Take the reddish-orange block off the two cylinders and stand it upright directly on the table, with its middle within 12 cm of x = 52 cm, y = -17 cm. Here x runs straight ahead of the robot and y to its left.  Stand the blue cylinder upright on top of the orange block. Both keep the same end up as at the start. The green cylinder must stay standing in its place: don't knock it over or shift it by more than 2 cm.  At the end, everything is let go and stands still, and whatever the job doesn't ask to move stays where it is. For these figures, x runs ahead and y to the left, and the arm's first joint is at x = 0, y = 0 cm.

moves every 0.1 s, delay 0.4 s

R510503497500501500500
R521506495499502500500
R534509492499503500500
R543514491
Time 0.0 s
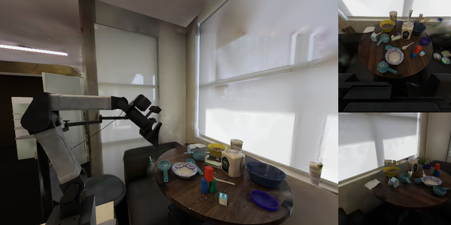C505 R483553393564568535546501411073

R543515491499502500500
R543514492499501500494
R543512493500501499495
R545511493
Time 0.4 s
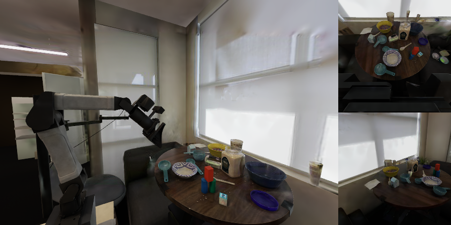C505 R491554391566568531542501409073

R545513492500501499500
R545514492500501500500
R544515492500502500500
R544515491500502500496
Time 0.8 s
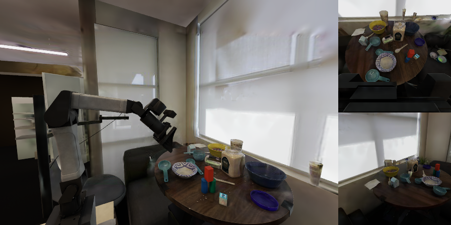C505 R505558387567569529539501408067

R544516490
R544517491500502501500
R541518491
R536518492499502501500
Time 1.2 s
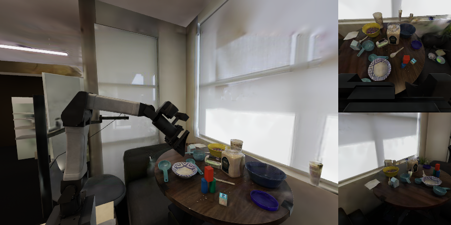C505 R519561384568568526535501406067

R530517493
R521515494
R518514494499500502500
R515514494
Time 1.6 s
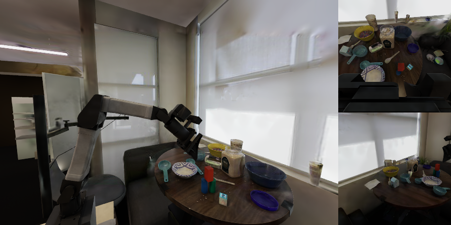C505 R532564381570568524532501405062

R514515495500501503500
R511517496500500504500
R508519496499500505500
R505518497499500505500
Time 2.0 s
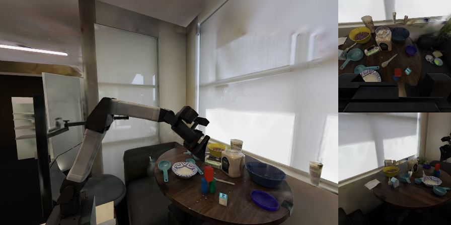C505 R539565380571566523531500405062

R504519496499500505500
R503520495499500506500
R505520495499501506500
R502520495499500506500
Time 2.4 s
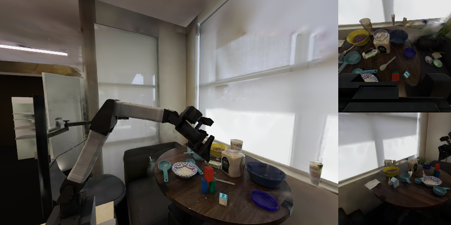C505 R543565380572565523530500405062

R499520496499500506500
R496519497499500506500
R496519497499500506500
R496519497499500506500
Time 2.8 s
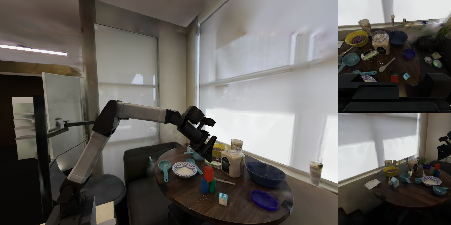C505 R546565379573565523530500405062

R496519497499500506500
R497518497499500506500
R497514498499500504500
R498507499
hold
R500498500
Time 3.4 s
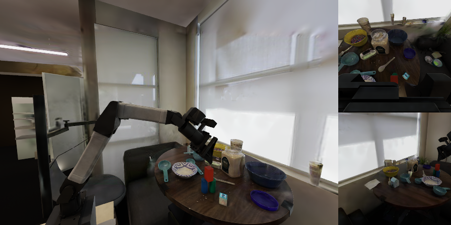C505 R545568379571567522529500404062

R500498500
R500498501
R500498501
hold
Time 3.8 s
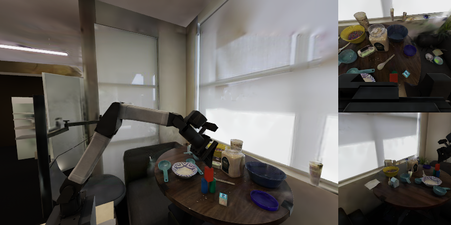C505 R544570378569569521530500404062

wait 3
R500498500
R500497501
R501496500
R501495500
R501495501
R501496501
R500496500
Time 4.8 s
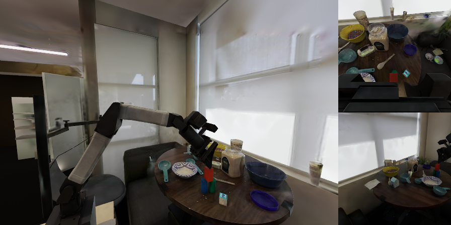C505 R544571378568570521530500404062

R502502501
R503509503
R505517505501499500500
R506522505
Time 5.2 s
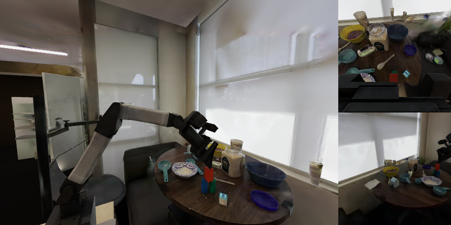C505 R545571378569569522530500404062

R507523505
R506522505
R506525505
R506528505500500504500
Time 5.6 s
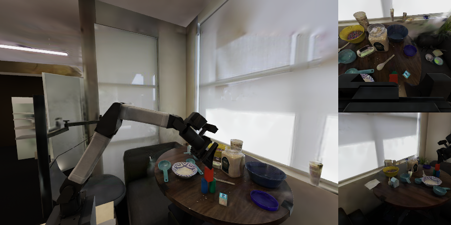C505 R545572378570568522530500404062

R506531505500500504500
R505532506500500505500
R504529505500500504500
R504527506500500504500
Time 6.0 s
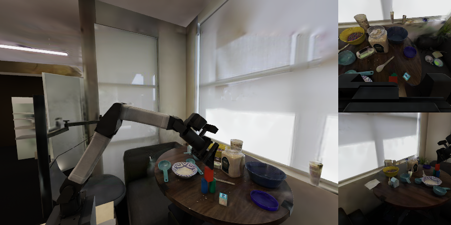C505 R547573379572566522530500404062

R505527505500500504500
R504527505500500504500
R502525504500500505500
R501522504500500504500
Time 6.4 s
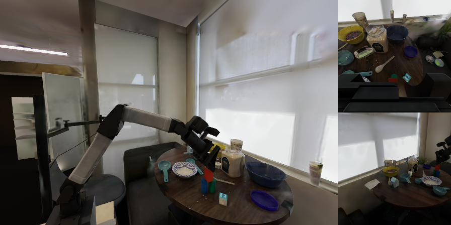C505 R549576379572566522530500405062

R501519504500500504500
R501519504500500504500
R501519504500500504500
R501517503500500504500
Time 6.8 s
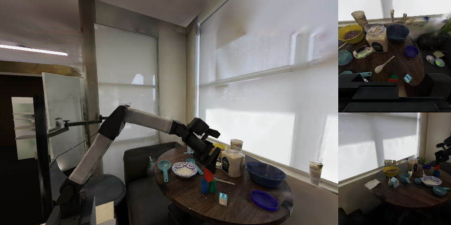C505 R549578379571567522530500405062

R501510502
hold
R501494500
R501493500
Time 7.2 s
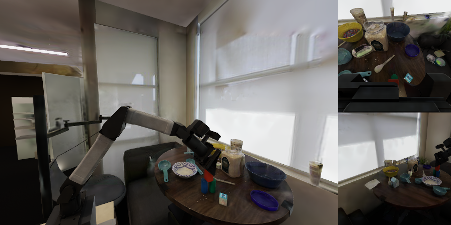C505 R549582380569569522530500405062

R499496500
R498498500
R498499499
R498499499
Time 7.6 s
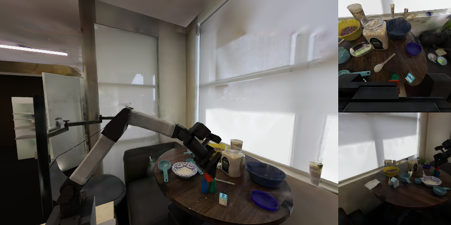C505 R550583381569569522530501405062

R498498500
R499498500
R499498500
R500498500
R500497500
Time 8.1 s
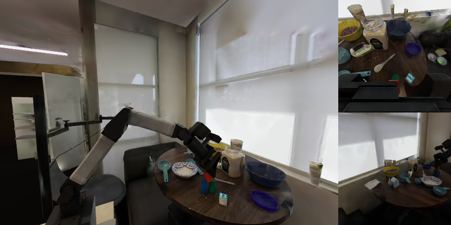C505 R550583380569569522530501405062

R500497500
R500497500
R500498500
R500498500
R500498500
R500498500
R500498500500500499460
R500498500500500499460
R500498500500500499469
R500498500500500499490
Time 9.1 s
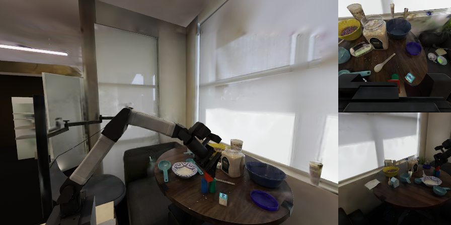C505 R549583380568570522530501405062

R500498500500500499493
R500498500500500499493
R500499500500500499493
hold
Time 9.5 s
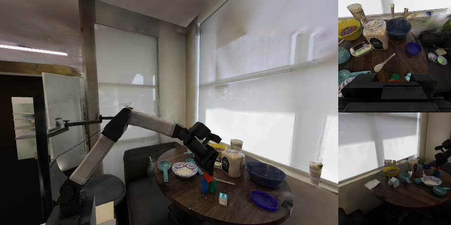C505 R549583380568570522530501405026

hold
hold
hold
hold
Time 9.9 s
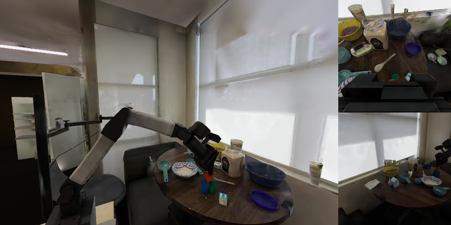C505 R549583381569569522530501405026

hold
hold
hold
R500491499
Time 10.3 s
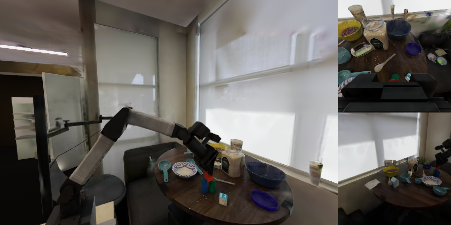C505 R549583381569569522530501405026

R500482498
R499479483
R498479468
R497484465
R496491455
R494499453
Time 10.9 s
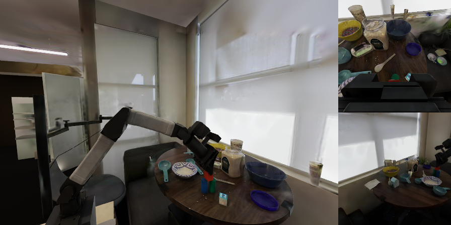C505 R549581381569569522530501405026

R492505458500497503490
R491521469500497503490
R493533480500496503490
R494535490500496502490
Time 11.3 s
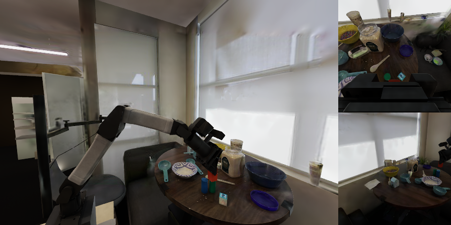C505 R550576368571567521528500404026

R500531496500497500490
R505525499501497498490
R507523499501498498490
R506521499
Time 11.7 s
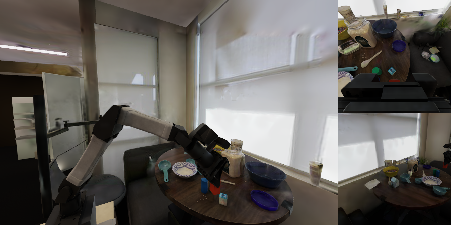C505 R546584358568570520528501404026

R504522500
R503525500
R501528499
R501529499500498503490
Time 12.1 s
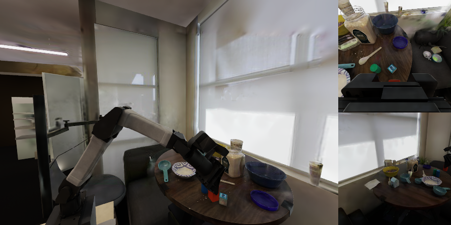C505 R547588359570568522529501404026

R500528499500498503490
R500529499500499504490
R499530499500499504490
R499530499501499504490
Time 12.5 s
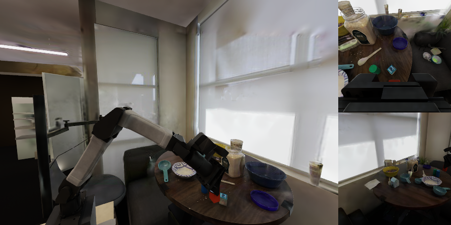C505 R548589359571567522529500404026

R499529498501499504490
R499526498501499504490
R499524499500499504490
R499523500500499504490
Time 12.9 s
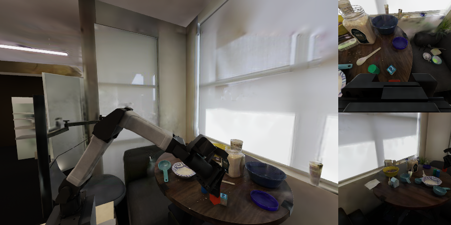C505 R548591359572566522529500404026

R498523499500499504490
R498523498500499505490
R497521499500499505490
R497514500501499504490
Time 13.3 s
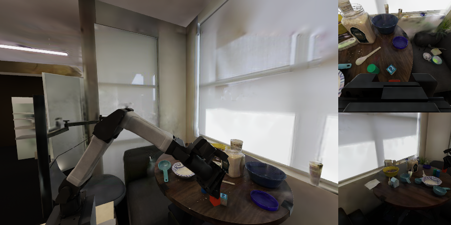C505 R548592359572566522529500404026

R499504500
R499497499
R500497499
R500497498
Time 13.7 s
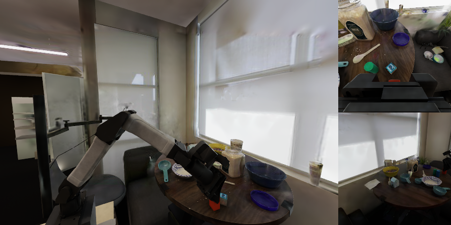C505 R548598359569569522530501405026

R500497498
R500497498
R501497499
R501497500
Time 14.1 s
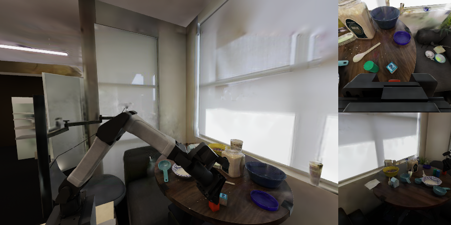C505 R547598359569569523531501405026

R502497500
R502497500
R502497500
R502498500
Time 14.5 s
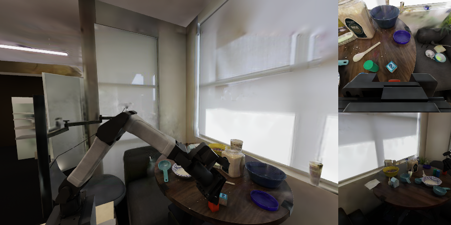C505 R547598359568570523531502405026

R502498500
R502498500
R502498500
R502498500
R502498500
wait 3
R501499500499500499535
R501499500499500499535
R501499500500500499527
R500500500500500500506
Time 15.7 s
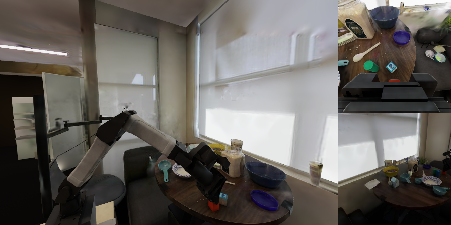C505 R547598359568569523531502405026

hold
hold
hold
hold
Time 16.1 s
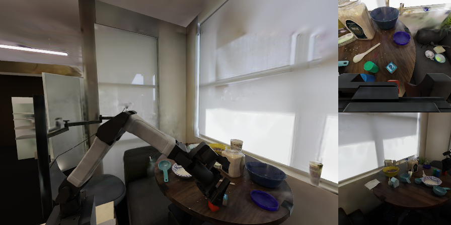C505 R548598359569569523531502405062

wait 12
R496489499
R493478498
R487463507
R483446516
R484449528500500496500
R486463536500500496500
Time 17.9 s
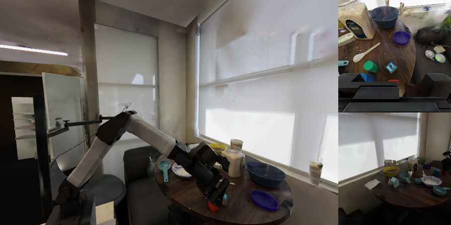C505 R547598359567570523531502405061

R486484538
R486504526
R487509516500503502500
R491504512500503501500
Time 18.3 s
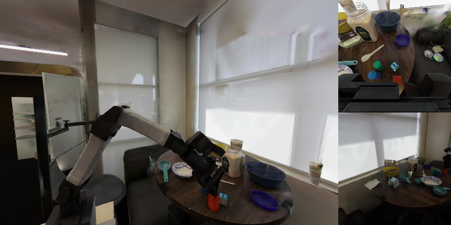C505 R543584364570568523531500405061

R494499510500503499500
R496493511501502497500
R496492513501501497500
R497492510501501497500
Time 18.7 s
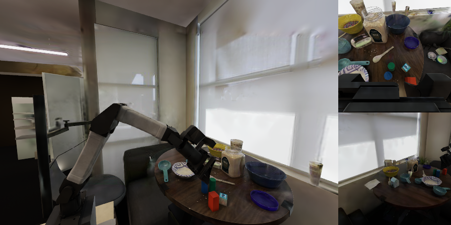C505 R539587373567571524532501405061

R498490509501501496500
R498490508501501496500
R497490509501501496500
R498490508501501496500
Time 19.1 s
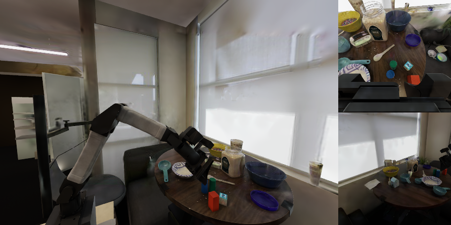C505 R538588376566571523531501405061

R499490506501501497500
R500490503501501497500
R500490502501501497500
R500490502501500497500
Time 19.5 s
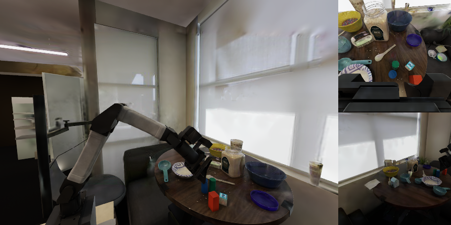C505 R537587378567571522531501405061

R500490502502500497500
R500491502501500497500
R500494502
R500498502
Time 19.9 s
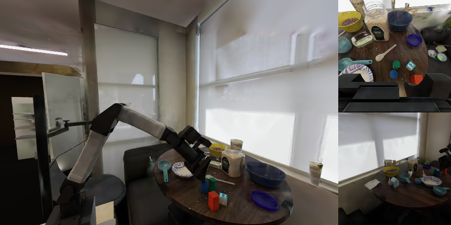C505 R537587378567571522530501405061

R500502501
R499504501
R499503500
R499503500
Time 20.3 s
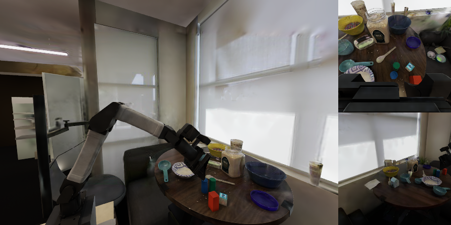C505 R538584378569569522530500405061

R500502500
hold
hold
R504507501
R508513503
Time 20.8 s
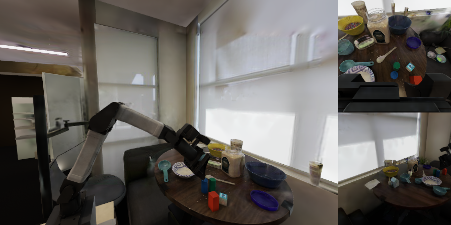C505 R537585379569569522530501405061

R513520504
R516526505
R517528504
R514520503
R514512502
R515507503
R516508503
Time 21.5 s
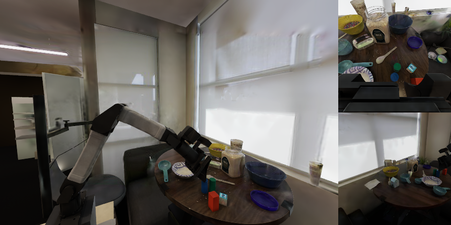C505 R539590380568570523531501405061

R514512503
R512513502
R511514501
R512513501
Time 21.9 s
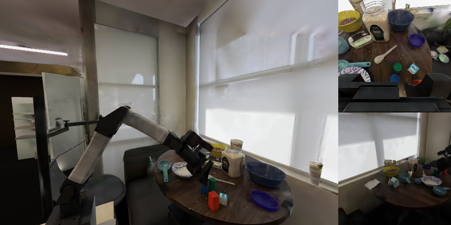C505 R542592380569569523531501405061

R511510501
R509508501
R508506501
R507505501
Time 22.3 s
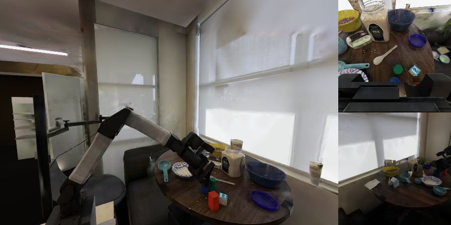C505 R543595381568569523531501405061

R507506500
R507506500
R505506500
R502504499
R501502499
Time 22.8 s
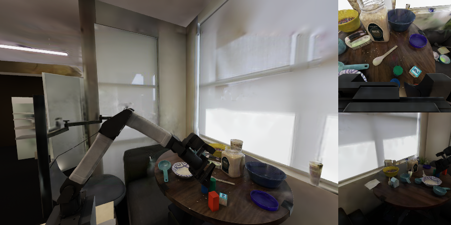C505 R544596381569569523531501405061

hold
hold
hold
hold
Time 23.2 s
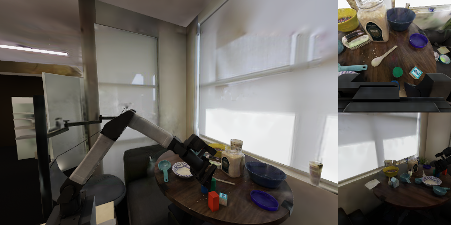C505 R545597381569569522530501405061

hold
R500500500500500500460
R500500500500500500460
R500500500500500500471
R500500500500500500492
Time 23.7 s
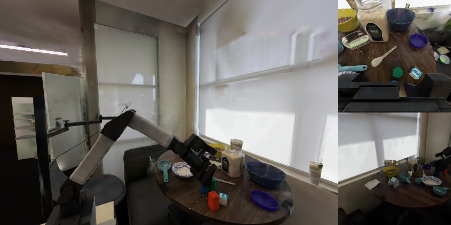C505 R545597381569569522530501405061

R500500500500500500493
R500500500500500500493
R500500500500500500493
hold
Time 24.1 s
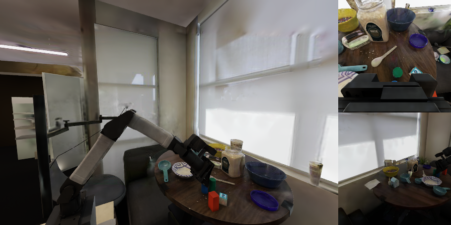C505 R545597381569569522530501405026

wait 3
R500488500
R500476500
R499454499
R497437498
R495443483
R493454469
R490468458
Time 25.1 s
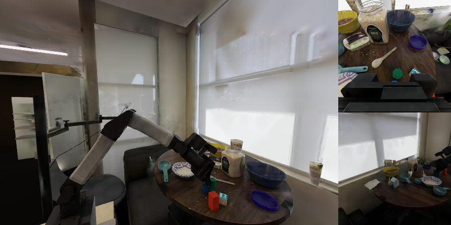C505 R547593381569569522530500405026

R490481452500499503490
R492485458
R493486470500496501490
R494485482500495500490
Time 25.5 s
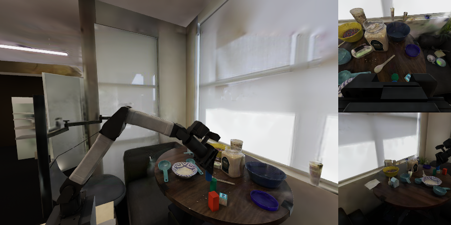C505 R549580376570568521529500404026

R495490490501495499490
R494497495501495499490
R494501496501496500490
R494504494501496500490
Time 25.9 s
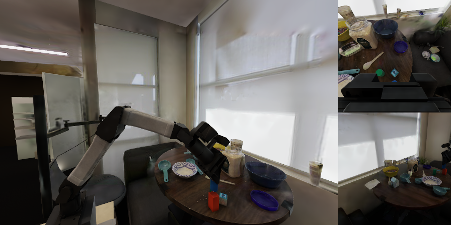C505 R549579361570569519526500403026

R495503493
R495506495
R495507498
R495509501
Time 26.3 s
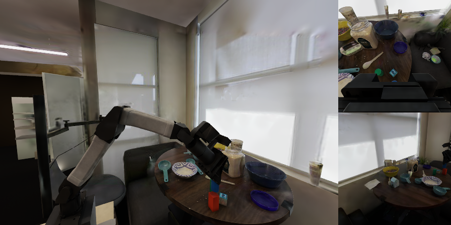C505 R549579360569569521528501404026

R496506501
R497503501
R497500501
R496501501
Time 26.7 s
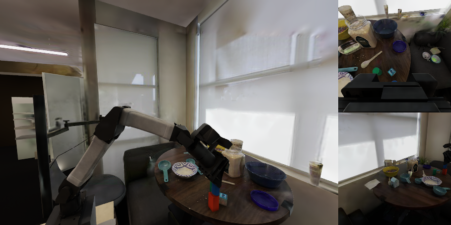C505 R549582359569569521529501404026

R496501501
R495502501
R495500500
R495500500
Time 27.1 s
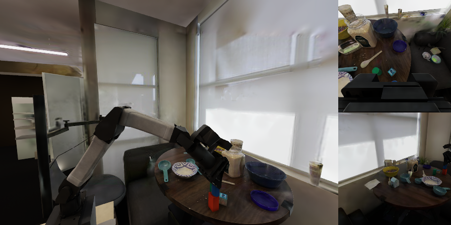C505 R549582359569569521529501404026

R495500500
R495501500
R495501500
R495501500
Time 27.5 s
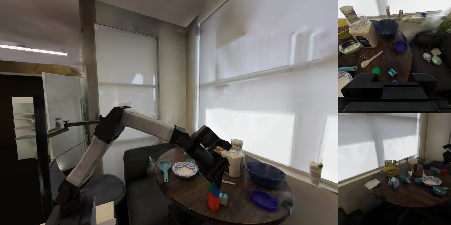C505 R549582359570568523531501405026

R496501500
R497501500
R497501500
R497501500
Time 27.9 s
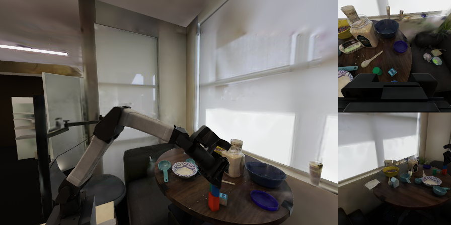C505 R549582359570568524531501405026

R497501500
hold
hold
hold
hold
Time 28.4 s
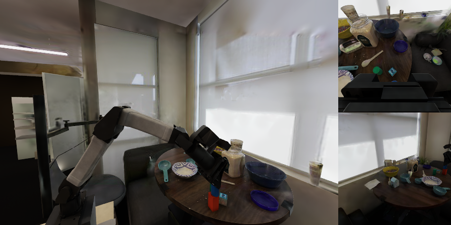C505 R548582359569568524531501405026

R500500500500501500535
R500500500500501500535
R501500500499501500527
R505495499499501498506
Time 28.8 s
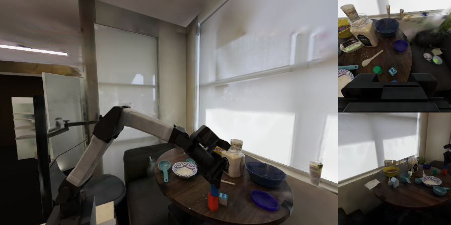C505 R548582359569568524531501405026

R508493499499500496500
R508492499499500496500
R508492500500500496500
R508492500500500496500
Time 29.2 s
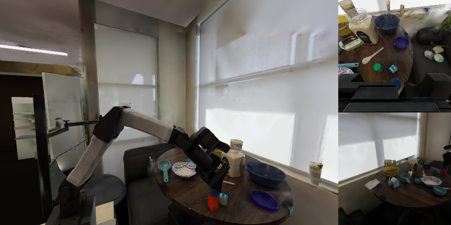C505 R546584359566571523531503405062

R508493500500500496500
R501487498500500497500
R493482496
R481474493
R470465490
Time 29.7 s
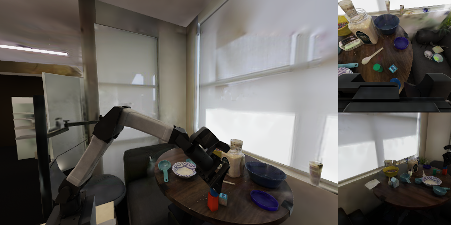C505 R547584359567570523531502405061

R465467489
R464476490
R470491495500498505500
R473505498501498507500
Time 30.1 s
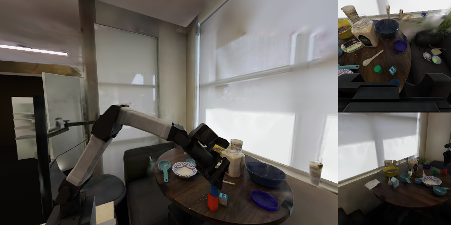C505 R545576358570567523530501405061

R478514501501497508500
R482516501501497508500
R485514501501498507500
R487511501501498506500
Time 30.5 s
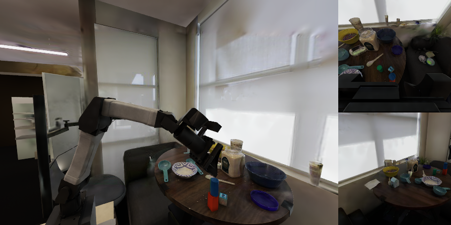C505 R540564355574564521528498404061

R488510501501498505500
R488510501501498505500
R490509501501498504500
R492505501500499503500
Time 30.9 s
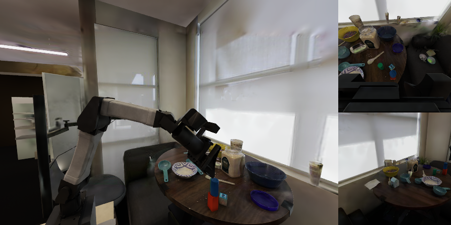C505 R538566355572566521529499404061

R496501501
R499498501
R501497501
hold
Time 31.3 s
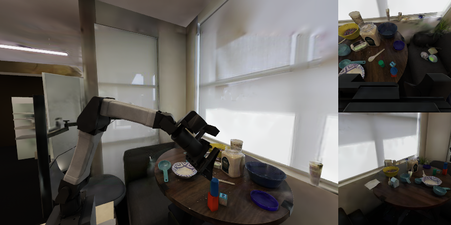C505 R535569355569569522530501405061

hold
hold
hold
hold
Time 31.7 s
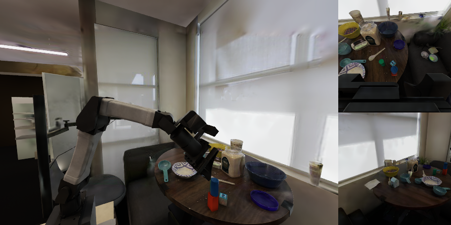C505 R535568355569569522530501405061

hold
hold
hold
hold
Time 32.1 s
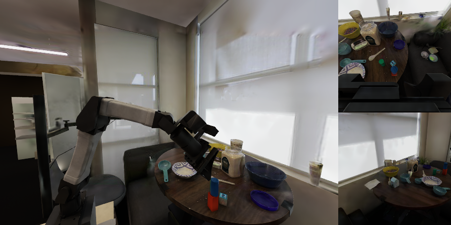C505 R535568355569569522530501405061

hold
hold
hold
hold
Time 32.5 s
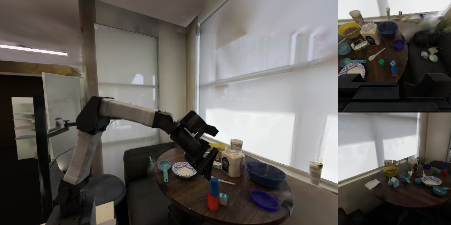C505 R535568355569569522530501405061

done
